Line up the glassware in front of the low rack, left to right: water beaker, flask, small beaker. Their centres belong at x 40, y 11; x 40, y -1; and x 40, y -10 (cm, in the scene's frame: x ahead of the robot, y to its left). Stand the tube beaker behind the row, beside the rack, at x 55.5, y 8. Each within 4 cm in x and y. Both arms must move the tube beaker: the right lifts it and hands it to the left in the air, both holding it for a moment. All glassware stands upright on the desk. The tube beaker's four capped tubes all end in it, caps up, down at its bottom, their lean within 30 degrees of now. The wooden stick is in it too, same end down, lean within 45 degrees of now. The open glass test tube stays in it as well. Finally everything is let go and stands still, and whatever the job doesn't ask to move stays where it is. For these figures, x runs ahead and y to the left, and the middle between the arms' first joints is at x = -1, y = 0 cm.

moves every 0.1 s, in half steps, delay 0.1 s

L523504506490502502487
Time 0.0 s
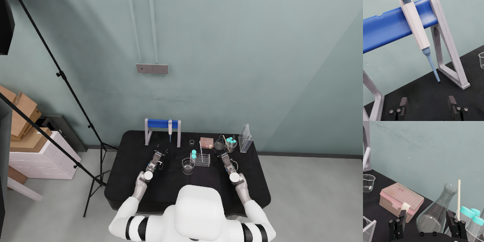C548 R582778437474507596590466527071e616758295 L471782441537505593588530463071e422764304

L545508513480504503488
L567494516476506502492
L573490515474506502500
L577482512478506501500
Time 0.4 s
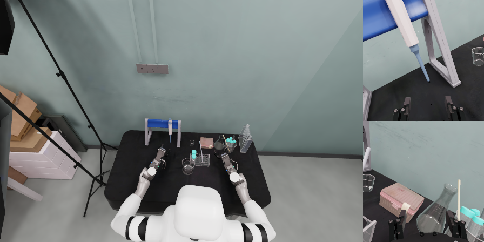C548 R582778437474507596590466527071e616758295 L481784443539523589586525456059e425764309

L577480512480506501500
L577474510480506501500
L576470508482504503500
L576466506484504502500
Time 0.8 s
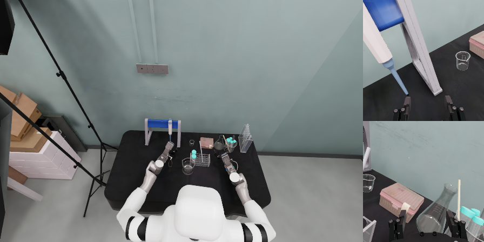C548 R582778437474507596590466527071e616758295 L495782445540538583585519450059e431763318

L576468506484506501500
L575474512484506501500
L574484517482504501500
L572500523478504501500
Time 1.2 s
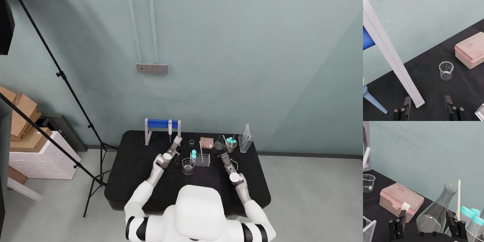C548 R582778437474507596590466527071e616758295 L509778447542549576583513446059e440761328

L567506528476504502500
L540504520484504502500
L529508520488504502500
L526520522486502502500
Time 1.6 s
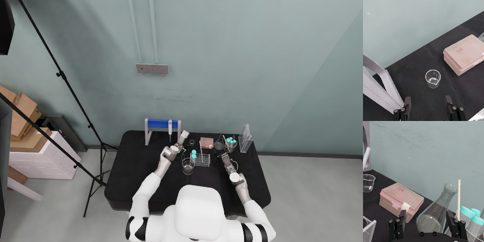C548 R582778437474507596590466527071e616758295 L519780451543559568581507442059e449756338

L532518521486502502500
L523510515490502502500
L516510512492502501500
L512512512492500501500
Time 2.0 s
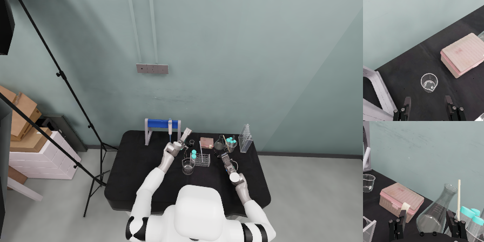C548 R582778437474507596590466527071e616758295 L523783454544565562580503440059e455751343

L512512510492500501500
L511510508494502501500e505476519
L509508509494502501500e501476518
L502508512
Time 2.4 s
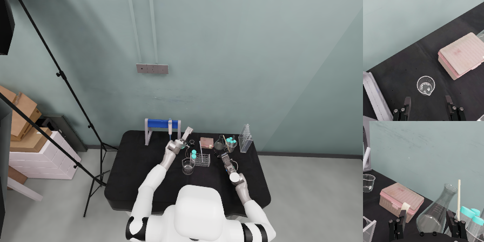C548 R582778437474507596590466527071e616758295 L526786456544568559580501440059e457747346

L506508511496500501500
L509508505
L503500504
hold
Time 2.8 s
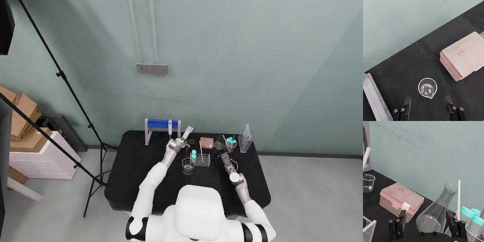C548 R582778437474507596590466527071e616758295 L527787457544569557580500440059e459744348

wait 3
L507518507500506500500
L512538512500510500500
L511552520500510502500
L514554524502510500500
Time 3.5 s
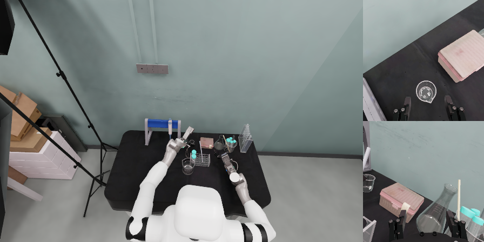C548 R582778437474507596590466527071e616758295 L529793459548569555576500435059e462741350

L516548524500508500500
L514546522
L508524515500500502460
L501508504500500502460
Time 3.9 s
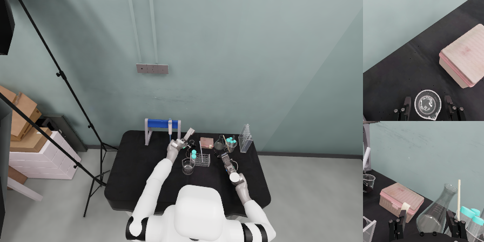C548 R582778437474507596590466527071e616758295 L533801463550568553573499432047e471735353

L498502500500500502460
L498500500500500502466
L500500500500500500466
L500500500500500500466
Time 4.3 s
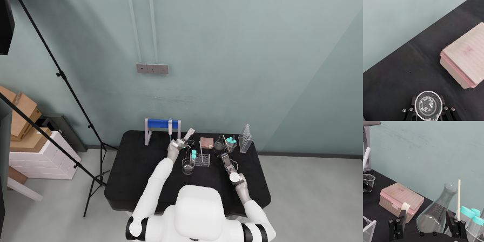C548 R582778437474507596590466527071e616758295 L532801463550568554573500432034e471734353

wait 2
L497478496
L493456493
L495442495
L495442493
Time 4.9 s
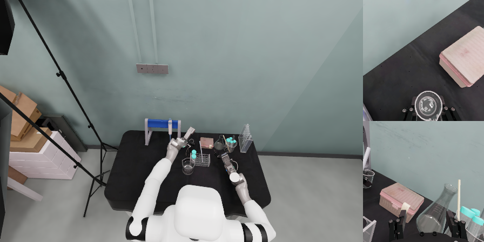C548 R582778437474507596590466527071e616758295 L531794462549569553574500432034e467736353

L497462496
L500486500
hold
hold
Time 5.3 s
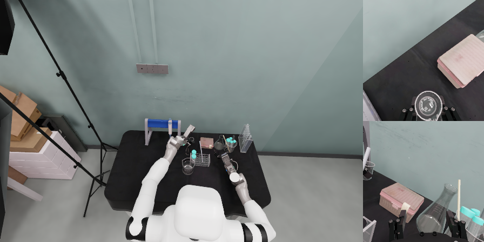C548 R582778437474507596590466527071e616758295 L531789462550568554573500432034e462738352

L498484486
L498466474
L501448467502504500490
L502442461
L502440459
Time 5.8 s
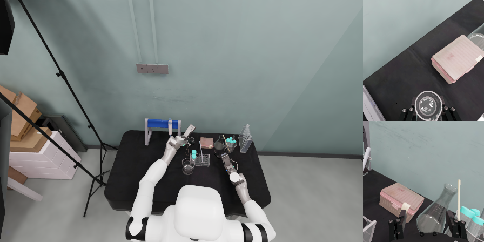C548 R582778437474507596590466527071e616758295 L530781456549569553573500431034e457741351

L505442457502504498490
L509444454
L509448454
L518452449500504498490e483506493
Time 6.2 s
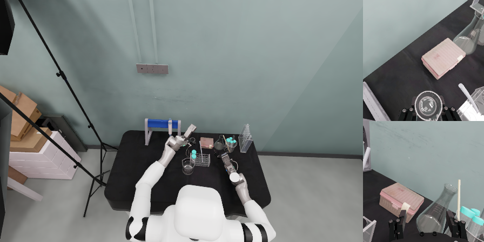C548 R582778437474507596590466527071e616758295 L531770446550569552572500430034e452744348

L522456446e485504494
L522464448502504502490
L532470444
L542484443
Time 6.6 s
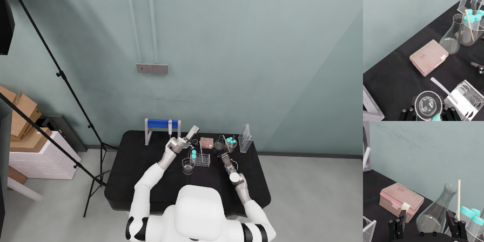C548 R582778437474507596590466527071e616758295 L537763435553569550570498429034e451746347

L542494447
L546508448502504502490
L553518449
L550528447
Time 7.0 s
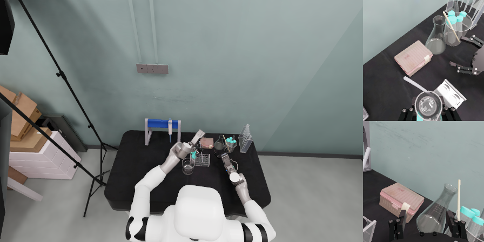C548 R582778437474507596590466527071e616758295 L545764426552568551570501428034e452747346

L550530446e512516488
L542534445e500514488
L530536449
L524542446500504500490
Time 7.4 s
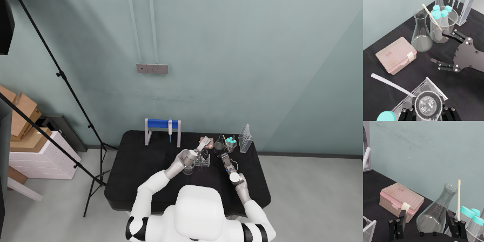C548 R582778437474507596590466527071e616758295 L553770416552568551570501428034e454752342

L523544440
L509546442e472512486
L503548441500504500490e462504490
L492546447
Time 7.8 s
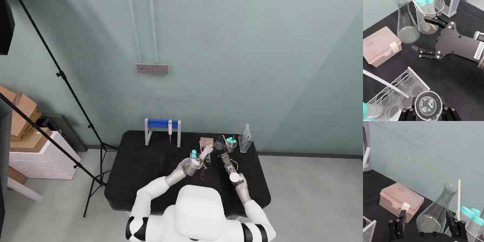C548 R582778437474507596590466527071e616758295 L556779404554568550568500426034e451756338

L490546447
L485550446498504500490
L481548446e455502485
L487530468e465492499
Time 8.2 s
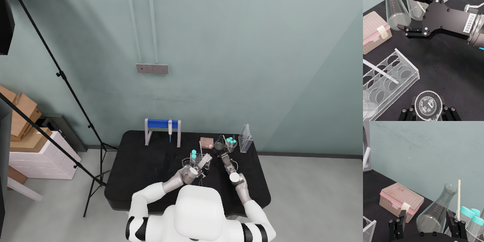C548 R582778437474507596590466527071e616758295 L553788394555568548567499425034e445758334

L488528476
L487526480
L486534474500504500490
L493522483
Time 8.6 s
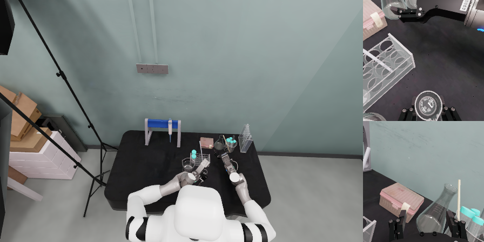C548 R582778437474507596590466527071e616758295 L551793390556568548565500424034e440758332

L495518493
L499518496
L498524498
L498522498
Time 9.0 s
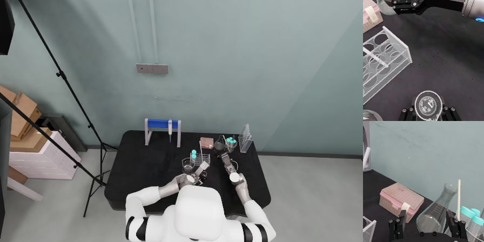C548 R582778437474507596590466527071e616758295 L551797389556568548565500424034e438758331

L498516500
L498516500
L498516500
L498518498
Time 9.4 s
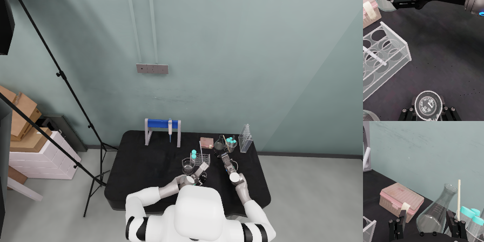C548 R582778437474507596590466527071e616758295 L551800389556568548565500424034e438758331

L498512500500498502518
L498506500500498502518
L500502498498500500516
hold
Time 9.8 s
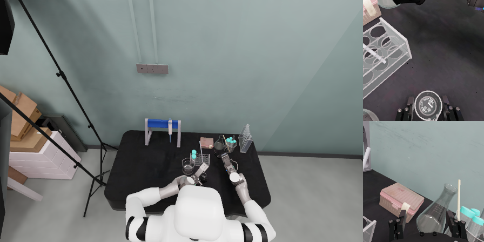C548 R582778437474507596590466527071e616758295 L550801388555568548565500424051e438758331

hold
hold
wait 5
R512496502493510507460 L495488497
R523492502486518512460 L493478493
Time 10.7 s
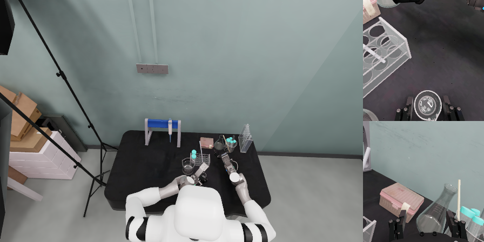C548 R584779437477509597591468525058e616759295 L550801388555569547565500424051e438758331

R527484502484522517460 L493462491
R529484504483526519479 L490458489
R531486503481526521491 L490454489
R529484506483526521500 L490454489504500499500
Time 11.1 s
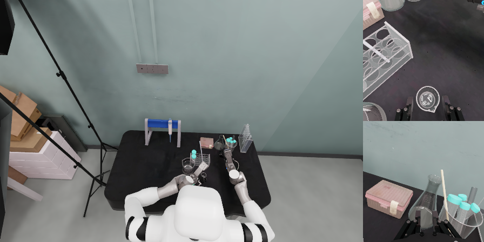C548 R590777437493521597598483511019e613760295 L547793386555569547565500424051e437758330

R533484507483526521500 L493452493506500501500
R530482507483526521500 L495452497506500501500
R534480509483528519500 L494450501508500501500e495482519
R532482509483528521500 L494450503509500503500e492476526
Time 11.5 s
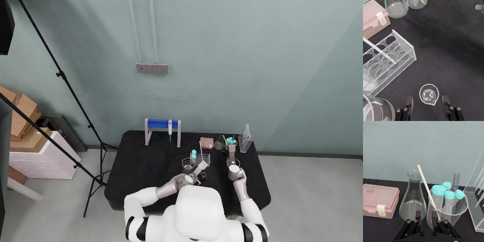C548 R598776438509536593600496492019e608762299 L546785386554568550566503425051e436757331

R532482511483526521500 L487452510511500504475
R532484513483526521500 L487454510511502502475
R534484513483528521500 L480458513509500503483
R532486513481528521500 L477460518509500503500e475464524
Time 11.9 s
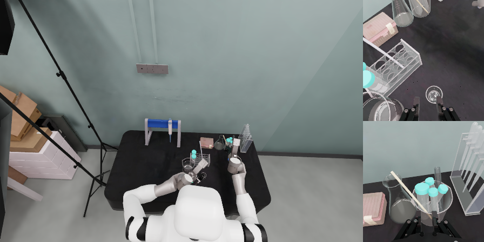C548 R606774439520550584596507472019e599763308 L542777388552567554566510425027e433753335

R532486513481526523500 L473466522509500503500e466456528
R532484513485526521500 L468472527511500502500
R520488511492516513500 L480484515506500501500
R512490510492512511500 L484492513
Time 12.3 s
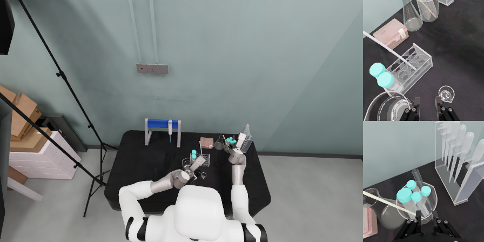C548 R612772441526562574588515456019e590760318 L537772392551565557566514426026e428747338

R519496505488516512500e492478538 L484492513504500501500e478470512
R516490510492514513500e498474537 L480492517e476464514
R515490508495510507500 L486494512
R515494504493510507500 L489496508
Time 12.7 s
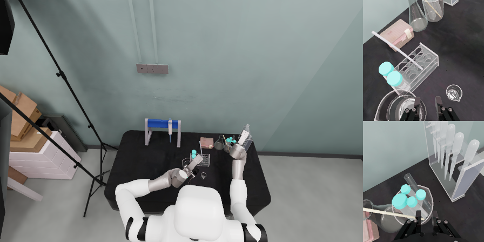C548 R616772442529569567582517446019e588757325 L534771394550564558566516426026e425743339

R509496505493510509500 L489498508502500502500
R511494506493510509500e510478523 L489498510
R511496504493508507500e516478522 L489498510e486480504
R519494503494508503500 L489498508e487478506
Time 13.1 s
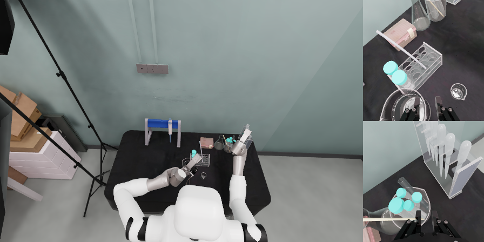C548 R618772442529574560578519440019e587753329 L532771396550564558565516426026e423741339

R509496503 L493498507
hold
hold
hold
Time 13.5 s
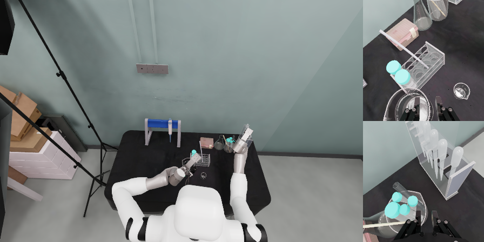C548 R619771442529575559576519438019e588752331 L531771397550564559566517426026e421739339

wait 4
R499520504500502500500 L498516502
R499540506500506500500 L496534503
R503552508 L492548501
R506550511498502498500 L492548501
R512540510 L494542503
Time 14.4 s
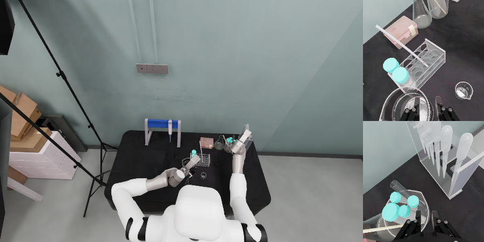C548 R619780445531575559574520436019e588752331 L531777397550563559565517426026e421740338

R510530511 L494536501
R507518509 L494526501
R505510507e515492504 L496518499
R505502503500500498482e514494502 L496508501502500500474
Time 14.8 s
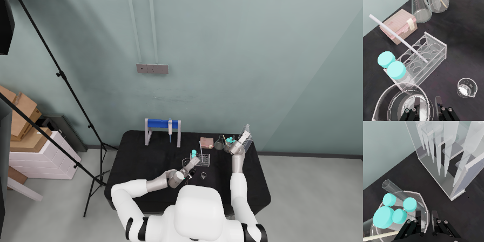C548 R619784447530575558574520436019e590751331 L530782398550564559565517426026e420740337

R508500501500500498482 L498504498500500500474
R504500499500500500492 L498504498500500502486
R504498499 L500502498500500502493
R504498499 L498502498500500502493
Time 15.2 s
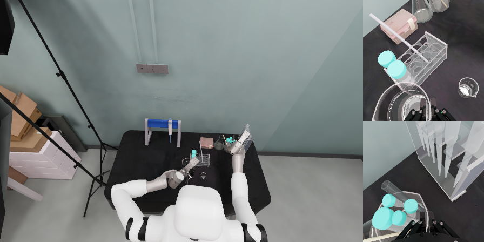C548 R620784447531575558574520436005e591751331 L530783398550563559565518426007e420740337

R504500499 L498502498500500500493
R504500499
R504498499
R504492499 L498496498
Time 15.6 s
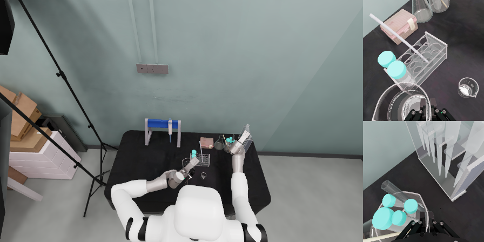C548 R619784447531575558574520436005e591751331 L530783398550563559565517426007e420740337

R504484499 L498492498
R508464497 L497478496
R510446496 L497466494
R510436498 L495452497
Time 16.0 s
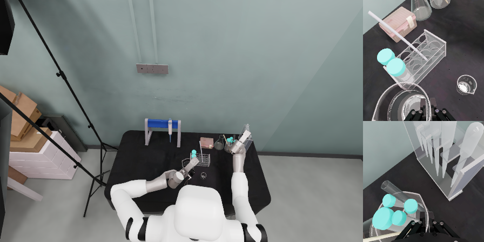C548 R621780445531576557574518435005e591750332 L529781396549565558565517426007e419740337

R510438498 L495444497
R506458501 L498460500
R503480504 L503476504
R498496502 L501488506
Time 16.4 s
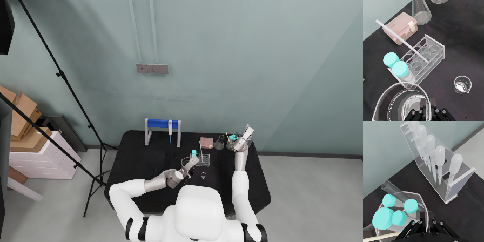C548 R622772445531576558574519435005e591749333 L528776395550564558565517426007e418739337

R498496500 L501488506
R500496500 L501488506
R500496502 L501488506
L501488506
L501490504
R500494502 L500494502
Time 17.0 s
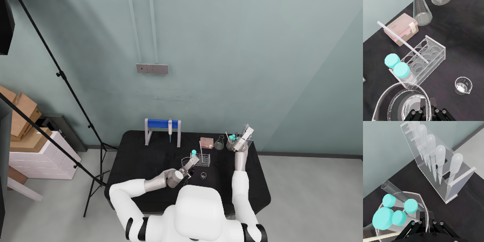C548 R622772445531576558574519435005e591749333 L528775396550564559565517426007e418739337

R500494502 L500496502
R500496502
R500496502
R500496500
R492484485502492498496 L491500497
R481474469502484498496 L485500492
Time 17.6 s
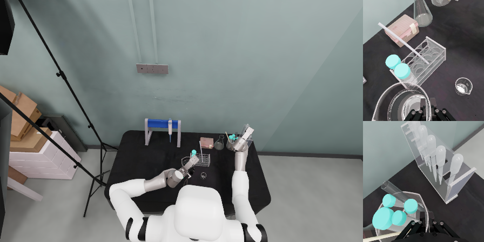C548 R621771444530575559576519437005e591750332 L528774396550563559565518426007e417738336

R475466457500478500496 L476504488
R472464452500474500496 L472506486
R467462455502474500496e529520465 L468508487
R461466458502474500496e566508459 L468508487
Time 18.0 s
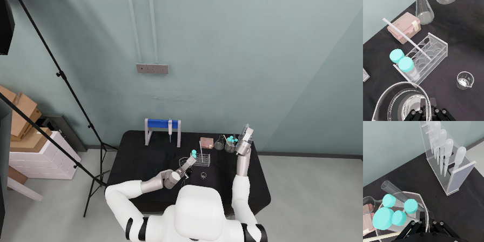C548 R613764436517576563585521452005e593754327 L522774394550563560566518427007e413736333

R463466459501472496496 L467510485
R462466464501472496496 L466512487
R453470471501472496496e567482475 L466512487
R452472475499472496496e568474481 L465510485
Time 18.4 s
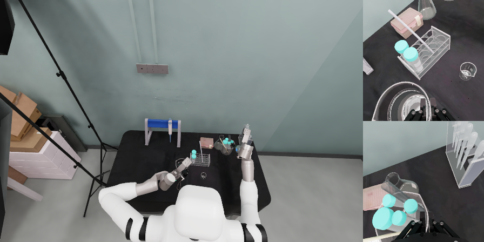C548 R603758429503575566593521471005e604753321 L516776392550563560565518427007e407733328

R449474482499472496496 L469508483
R446472490501474496496 L469506481
R437476496502474498496e535468505 L470504478
R435478496502474498496e537464506 L472502476
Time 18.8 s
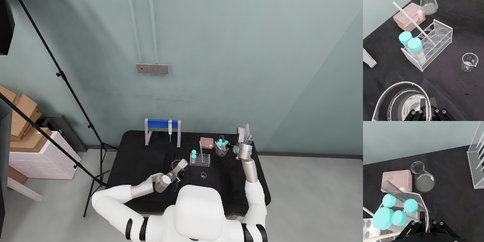C548 R590754426490575565597521491005e613748320 L509776389550563560566518427007e401730323

R441482495501474496496 L478508477
R437482496502474498496 L482512478
R434486494500474500496e528462510 L492524485
R436486492500472498496e532456509 L499530492
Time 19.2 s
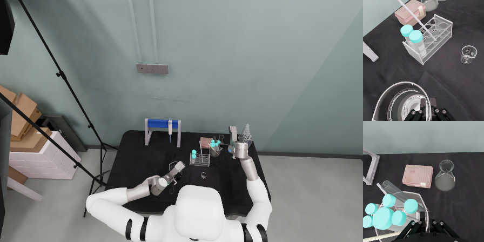C548 R575751425478575562597521509005e617742322 L506777386550563560565518427007e398728319

R442490489501474496496 L499530494
R441492487502474498496 L499524496
R464496491502484498496e523466504 L501514496
R475496494502488498496 L502512498
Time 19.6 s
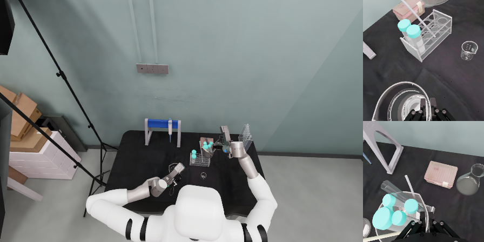C548 R564750422468575558594520526005e621736324 L506781386550563560565518427007e398728319

R472496492502486498496 L502510498
R462498490500484500496e509476509 L500512498
R473498494500490500496e515470506 L501510496
R487498496501494496496 L501510496
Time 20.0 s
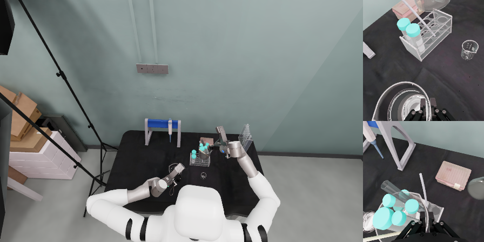C548 R557749421463575555592520535005e623732325 L506782386550563560565518427007e398729319

R489498496502492498496 L502508498
R485500494500492500496e514474502 L500508498
R485500496500494500496e516466501 L500508498
R493500497502496498496 L499508496
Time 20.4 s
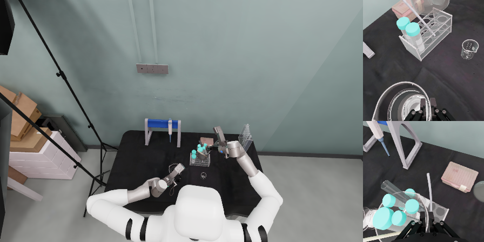C548 R554749419460575553590520540005e625728326 L506782386550563560565518427007e398729319

R491498497502496498496 L500508498
R487500496500494500496e511472502 L500508498
R491498497e511474502 L500508498498500500519
R507498503 L501506496498500500519
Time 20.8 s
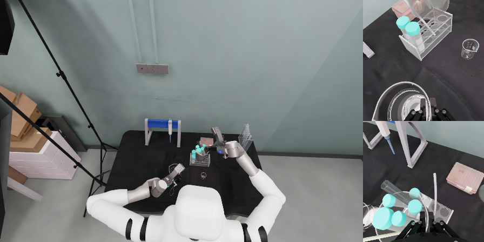C548 R551749419458575551588520543005e626725326 L506782386550563560566518427010e398729319

R507500503 L501508496498500500515
L501510494
L501510494
L499510494
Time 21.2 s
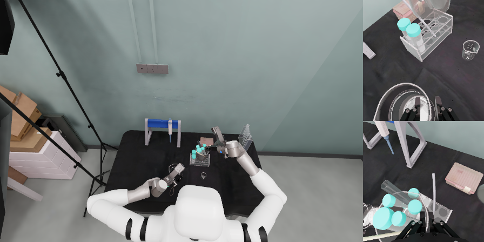C548 R552749419459575552588519542005e627724326 L506782386550562560566518427025e399729319

L499510492
L499512492
L499512494
L499512494
L499512492
L499512492
L499512492
L499512492
L499512492
L499510494
L499506496
L498504498
hold
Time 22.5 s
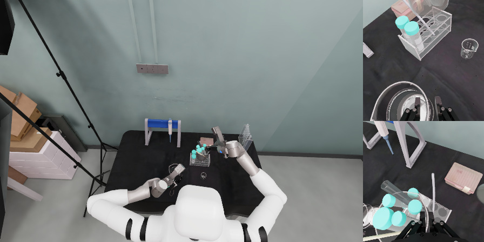C548 R552749419459575552588519542005e627724326 L506783385550563560565518426025e399729319

hold
L502480498
L504458497
L515438508502502500500
L523438515500502502500
L543448526500502502500
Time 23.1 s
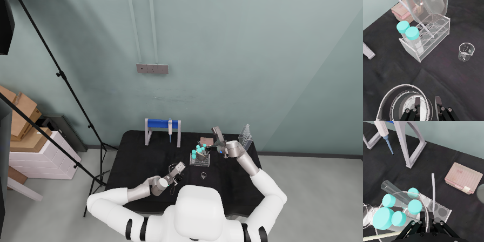C548 R552749419459575552588519542005e627724326 L507775386549566558565517426025e401729323

L556456534501504504500
L560462531499506504500
L561456527501506504500
L559452517501504504492
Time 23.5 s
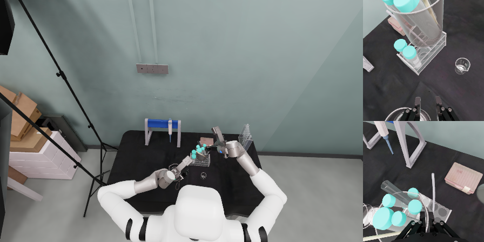C548 R552749419459575552588519542005e627724326 L518768390548569555562518424025e410731334

L560450507499504504492
L558446497498504502494e556472560
L555444491e549454557
L549444492503502504500
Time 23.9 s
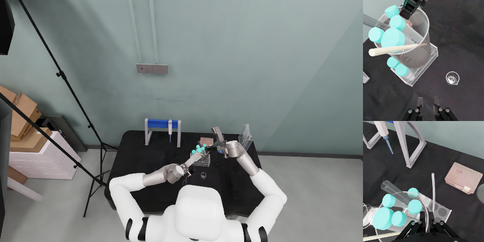C548 R552749419459575552588519542005e627724326 L529759390547571552560517422017e422729345

L551446490501504506500
L552442498501504504500e550432549
L551442504501504504500e545416543
L545440517503504506500
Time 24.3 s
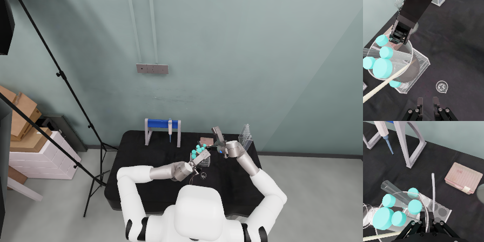C548 R552749419459575552588519542005e627724326 L539750388546574550558518420017e432718354

L548442521501504504500
L543448528501502504500e542422520
L539452530501502504500e535416515
L518468523
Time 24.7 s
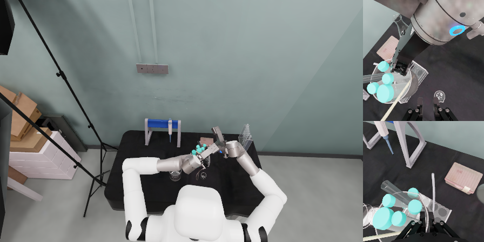C548 R552749419459575552588519542005e627724326 L548740392545575548555518418017e439706359

L506488511
hold
hold
hold
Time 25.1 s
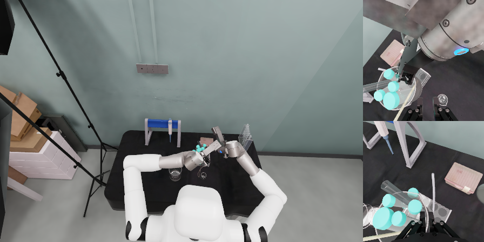C548 R552749419459575552588519542005e627724326 L549739393545575548555519419017e442702359

hold
L503508520
L506518538500498500500
L507526541e508494501
L509524533e506484501
L503516532
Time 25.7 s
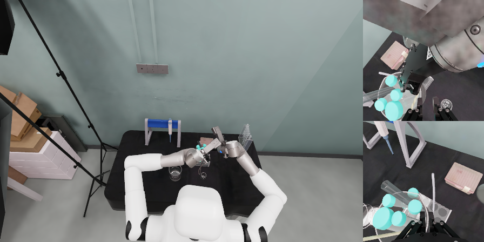C548 R552749419459575552588519542005e627724326 L550743400545575548555519419017e443702360

L503512522
L504514512
L505516507e504484499
L505516505500498500500e504478499
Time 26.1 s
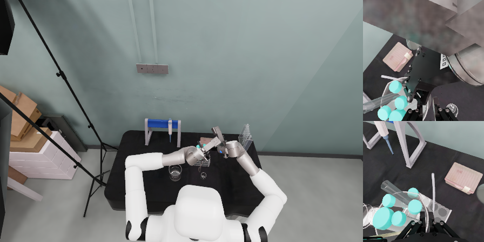C548 R552749419459575552588519542005e627724326 L552746403545576548555518419017e444701360

L500510510
L501510506
L503510506
L505512503
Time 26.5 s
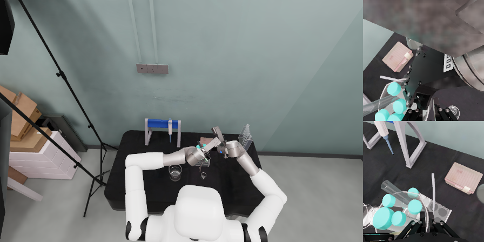C548 R552749419459575552588519542005e627724326 L552747405544575549556520420017e444699360

L502508502498500500483e502488500
L502504500498500500483e500486500
L502498500500500500492
L503498495500500498495
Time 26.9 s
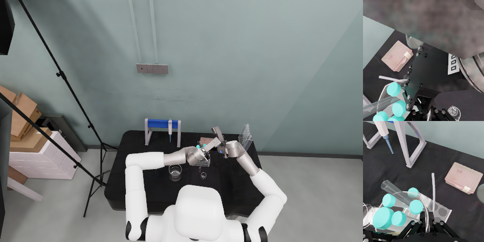C548 R552749419459575552588519543005e627724326 L552749405543576549556520420006e445699360

L503498495500500498495
L501498496500500498495
L503498495
L503498495
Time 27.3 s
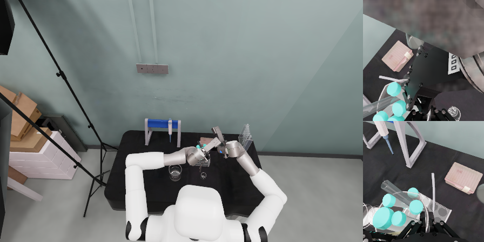C548 R552749419459575552588519543005e627724326 L552749405543575549557520420006e445699360

L503498495
L503498495
L503498495
L503498495
L502498498
L502498498
L502498498
L504498497
L504498497
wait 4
R500500500500500500514
R500500500500500500512
R498500498500500500509
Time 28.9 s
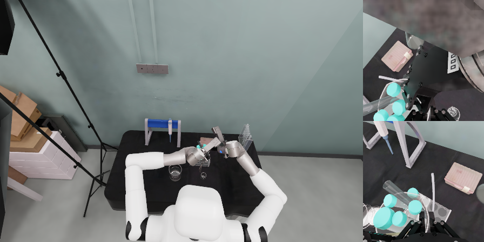C548 R552749419459575552589519542015e627724326 L553748404545575548556518419005e445699360

L493500507
L493502507
L495502507
L495502507
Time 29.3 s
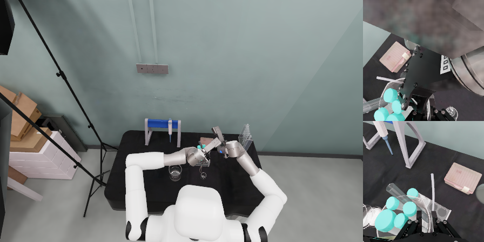C548 R552749419459575552589519542016e628723326 L553748404545575548556519419005e445699360

L495502505
R505490493 L495502505
R512478488 L495502505
R520464487e526458488 L495502505
R524458486e530448485 L495502507
R533466503504504497500 L497502505e500484498
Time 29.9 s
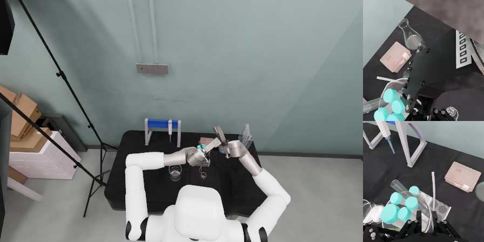C548 R554744416458575551588520543017e630719325 L552748404544575549556519420005e444698360

R538478522506506497500 L497500505e500482498
R540490532506508497500 L474490512
R540492536506510497500e510470496 L454486515
R538498536506510497500e512468496 L437484524502496502496
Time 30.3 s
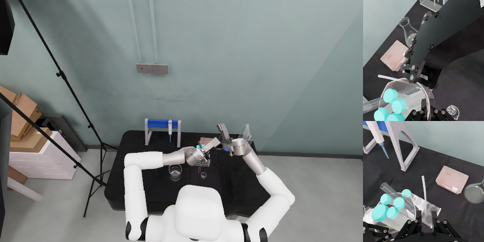C548 R561741421461573556590518539017e632715324 L548748406544576548557519420005e441696359

R544502538507510495500 L433484523
R540508534507512495500 L429488525502496500496
R538514533508512497500 L429494527
R535524531506510497540e505494495 L431504527500496500496
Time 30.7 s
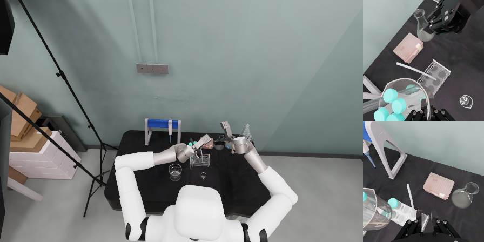C548 R568741429468571563593512533017e633712323 L535746410543575550558519421005e430696355

R535530529506512497540e505492495 L431510527e452492475
R535530529507512495532 L433524527500496500496e458496476
R532534525507512495513 L436530530500494502496
R528542524506510497500 L447544527
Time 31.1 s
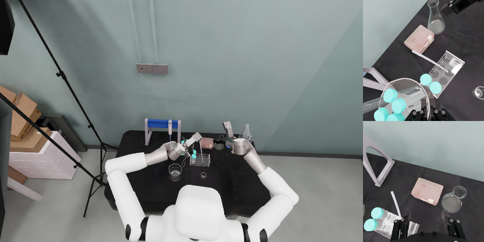C548 R574746435475567569596509526060e633713323 L522750416542575551560519422005e421696351

R526544522504510497500 L455556523500496500496
R523544521504510497500 L463566520
R524542523505510495500 L470572517498496500496
R526542522505510495500 L482574513
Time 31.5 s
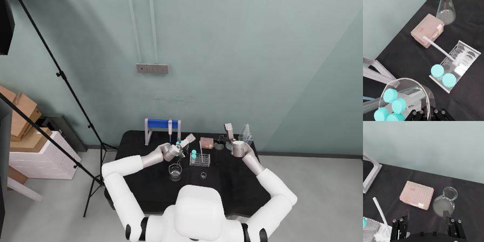C548 R579753440481565574598506519060e633715323 L515762420541575552561520423005e418701349

R526540524506510497500 L486574512
R526538522506510497500 L491572507
R521534519504508497500 L494564503498498500496
R516526514504506497500 L498550500
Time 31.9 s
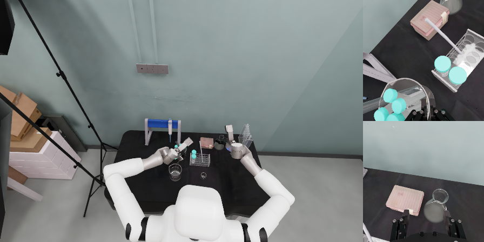C548 R584759445488561578599503513060e631718323 L513775422541575552562519424004e418706349

R517522516504506497500 L498538500
R519522515504506497500 L500528502
R516522514502506498500 L500524502
R512518510502504498500 L500518502e502518500
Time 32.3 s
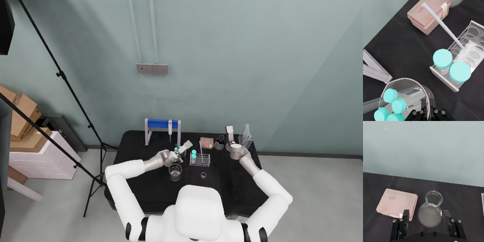C548 R587763448492559580600502509060e630720324 L513781422540575552563519424004e419709349

R509514509502504498500 L498514500e500516498
R509512509 L500510500
R509512509502504500500 L498508502
R511512508 L496512501
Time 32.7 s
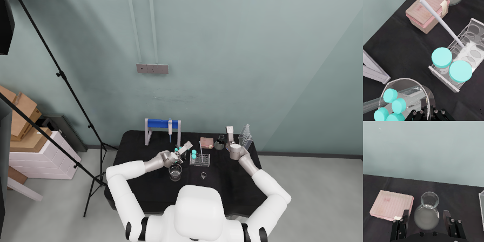C548 R589764450494558582600501506060e629721325 L514783422541575552562519424005e419711349

R511514506502502498500 L498514498
R507510505 L498514498
R500506502 L497514496498500502514
R500504500 L495514495498500502512
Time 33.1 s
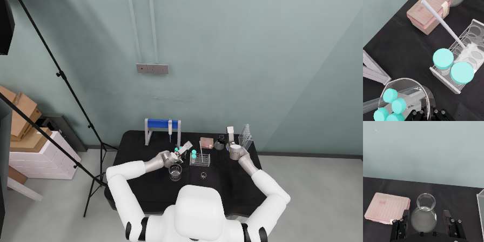C548 R590765451496557582600500505060e629721325 L514783422541575553563519424006e420711349

L495510497498498502509
L498504498
L500504498
L502504498
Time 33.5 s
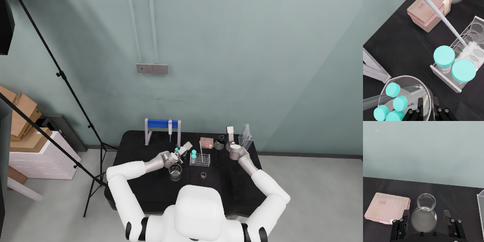C548 R590765451496557582600500505060e629721325 L513784422539575553563520425015e420711349

L502504498
L500504498
L500504498
L500504498
L500504498
L500504498
L500504498
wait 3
R500516510 L500486498
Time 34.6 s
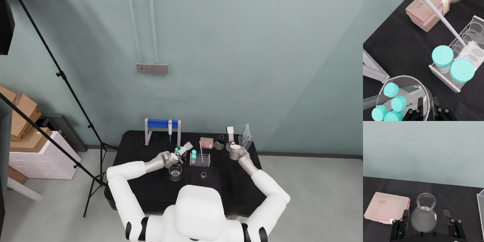C548 R590766451496557582600500505060e628722326 L513785422540575553563520425015e420711349

R499530522 L502472498
R499542531 L504452497
R498544537 L503446493
R498542537 L502446486
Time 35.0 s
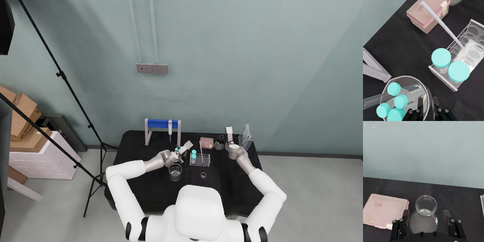C548 R591773457495557582600500506060e624723329 L514778421539576552563519425015e419709349

R497538533 L499448480
R499520520500502500460 L494450477
R499504506500502500460 L492450477
R498498502500500500460 L488452478
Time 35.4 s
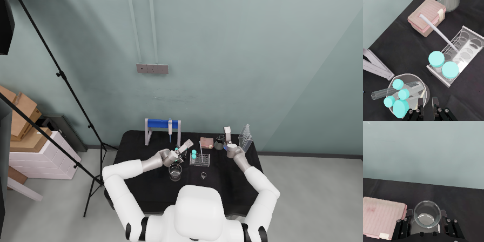C548 R590778461496557582600500505032e620725332 L513769416539576552563519425015e415706347

R498498500500500500469 L484454476
R498498500500500500469 L480456475
R498498500500500500469 L476458475
L470462478
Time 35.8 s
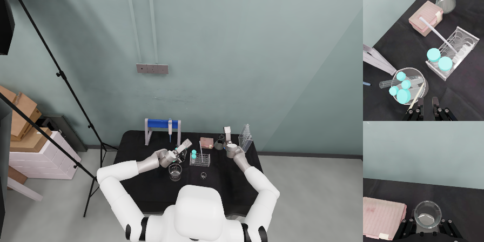C548 R590778461496557582600500505032e620725333 L509761411539576552563519425015e410703343

L466466477
R498480500 L468472479
R498466500 L471476482
R503456504 L475480486
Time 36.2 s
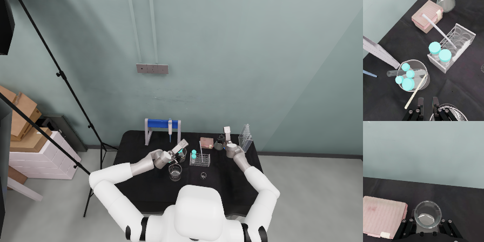C548 R589776461496558581600499505032e620724333 L502756407539576552563519425015e405701337

R507460505 L482486491
R505468503 L487490494
R503474504 L489492494
R504476501 L489492496
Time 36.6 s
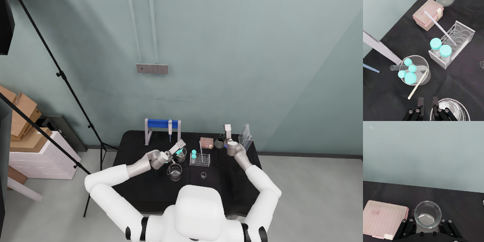C548 R590771461496558581600499505032e621722333 L499755405539576552563519425015e402700334

R504478501 L491492495
R505476503 L491492497
R503478504 L491492497
R505482503 L495494497
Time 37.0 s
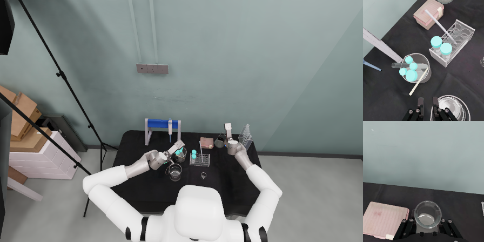C548 R590768461496558581600499505032e622722333 L497754404539576552563519425015e401700332

R504490501 L498496498
R504492501
R504494501
R504494501
R504494501
R504494501
R504494501
R502494502
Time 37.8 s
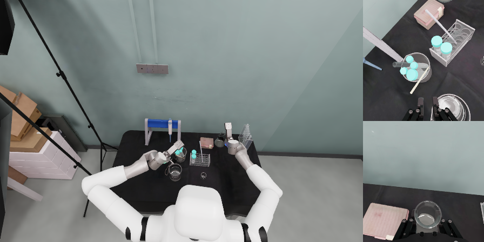C548 R590767461496558582600500505032e622721332 L497754404539575552563519425015e401700332

R500496502
hold
hold
hold
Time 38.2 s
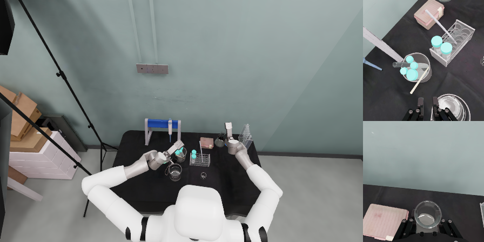C548 R590766461496557582600500505032e623721331 L497754404539575553563519425015e400700332

R501490482500496500490
R502478461500494500490
R503472445500492500490
R498472438500490500490
R496472436500488500490
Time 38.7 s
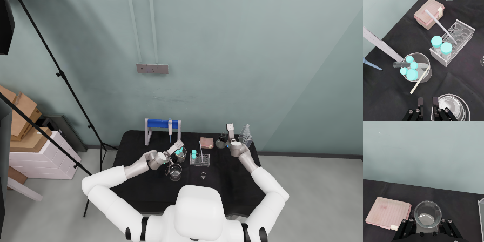C548 R590761452491557582599500511032e629719325 L497754404539575553563519425015e400700332

R496470436500488500490
R492470436500488500490
R486470437500488500490
R480472438498486500490
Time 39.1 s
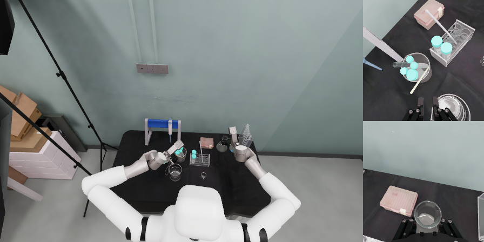C548 R588754439484557581598500519032e637715316 L497754404539575553563519425015e400700332

R478472439500486500490
R473470442500486500490
R467472443500486500490
R459472448500486500490
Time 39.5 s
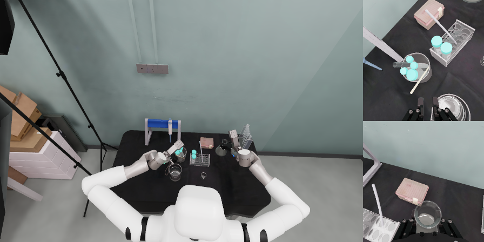C548 R582749427476557578596500529032e641712308 L497754404539575553563519425015e400700332

R456474450500486500490
R448476456500484500490
R445480458500484498490
R440482465502486500490e496510503
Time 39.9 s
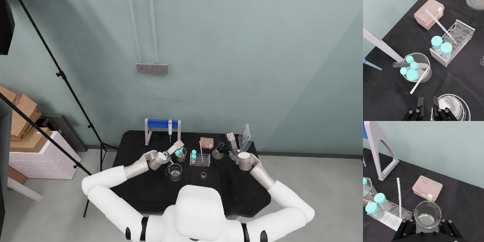C548 R572744418468558575592500539032e642711306 L497754404539575553563519425015e400700332

R438484469502486500490e495512509
R432496468500484500490
R430500468498484500490
R432506466498484500490
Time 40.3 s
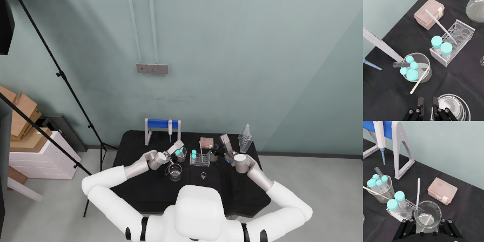C548 R560742412461557572588500548032e641712307 L497754404539575553563519425015e400700332

R432510466500484500490
R434522466500484500490
R436530466500484500490
R439538463498486500490
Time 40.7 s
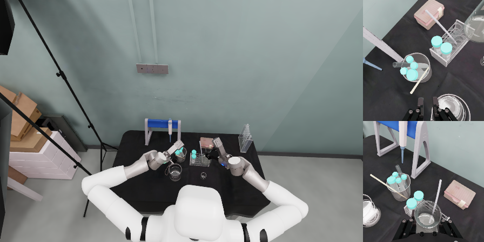C548 R547745406454557568583500557032e640714310 L497754404539575553563519425015e400700332

R441540463498486500490
R446546464498486500490
R450550463498486500490
R452554463498486498490
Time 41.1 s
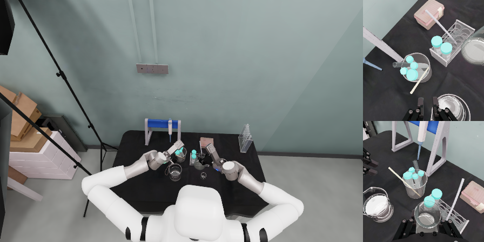C548 R537752400448557564577500564032e638718313 L497754404539575553563519425015e400700332

R454556463498486498490
R456558464498488500490
R460562466498488500490e488534502
R474542476498492500490
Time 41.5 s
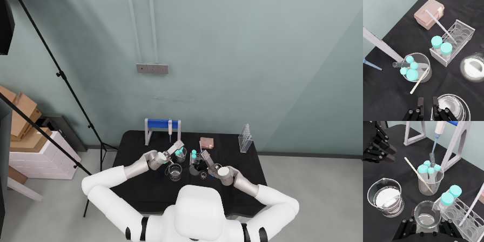C548 R529763394443557559571499570032e636722314 L497754404539575553563519425015e400700332

R481538483496496501490
R482536487498496500490
R481544483498494500490
R488530486
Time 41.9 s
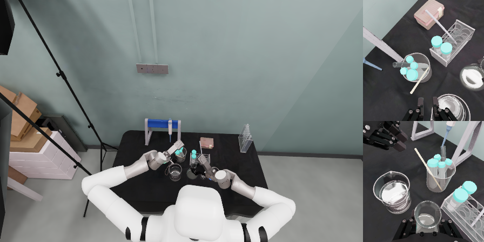C548 R525769391441557557569500572032e635725314 L497754404539575553563519425015e400700332

R494526491
R497524496
R497526496
R497522494
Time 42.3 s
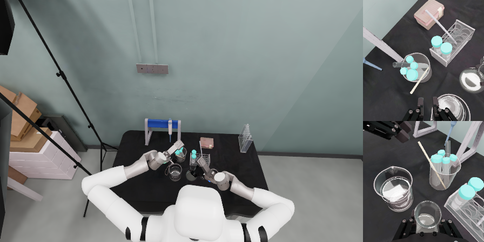C548 R525774391441557557569500572032e634727314 L497754404539575553563519425015e400700332

R495518495
R495518495
R497518496
R497518496
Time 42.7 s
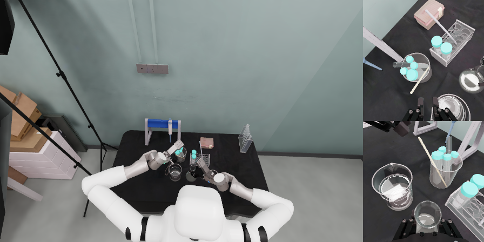C548 R525776390441557557569500572032e634728314 L497754404539575553563519425015e400700332

R497512496500498500525
R497508494500498500525
R497506496498500500522
R499506496498500498506
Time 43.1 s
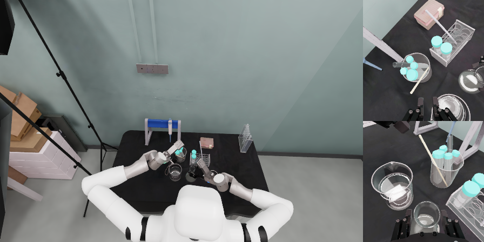C548 R525777390440557557569500573055e634728314 L497754404539575553563519425015e400700332

R499506496
R497502496
R497502496
R497502496
R497502496
R497502496
R497502496
R498502498
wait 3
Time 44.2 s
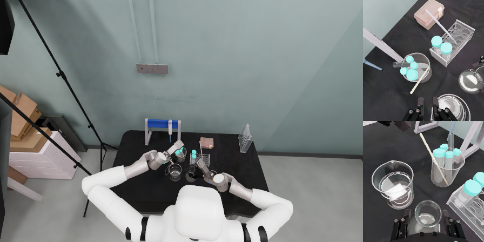C548 R524778390440557556569500573056e634728313 L497754404539575553563519425015e400700332

hold
R511490490
R521476480
R531462477
R533456477
R533450481
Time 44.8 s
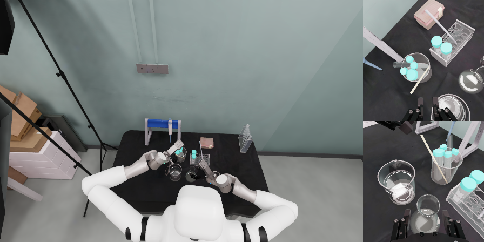C548 R529772385440558556568500573056e638724309 L497754404539575553563519425015e400700332

R532446485
R531444491
R529444491
R527446494
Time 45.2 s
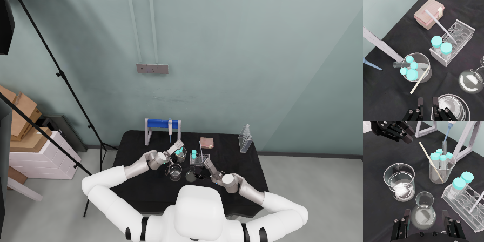C548 R534761382440558555568501573056e642717303 L497754404539575553563519425015e400700332

R525450494
R518470499
R509488503
hold
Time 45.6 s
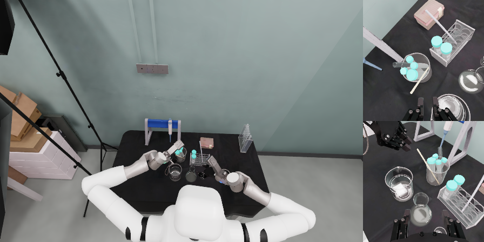C548 R537755381440557556568500573056e644713300 L497754404539575553563519425015e400700332

hold
hold
hold
hold
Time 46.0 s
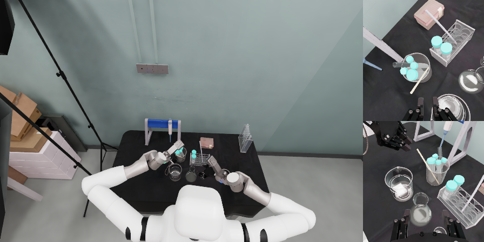C548 R538755381440557556569500573056e644713300 L497754404539575553563519425015e400700332

hold
hold
hold
hold
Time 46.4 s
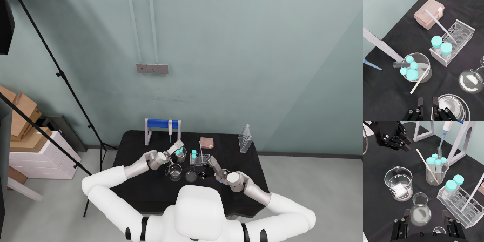C548 R538755381441557556569500573056e644713299 L497754404539575553563519425015e400700332

hold
hold
hold
hold
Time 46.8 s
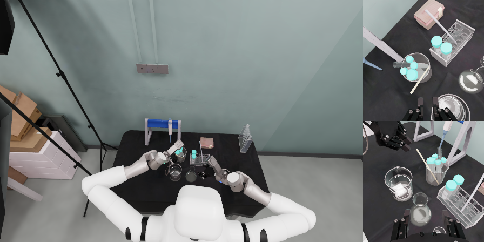C548 R538755381441557556569500573056e644713299 L497754404539575553563519425015e400700332

done
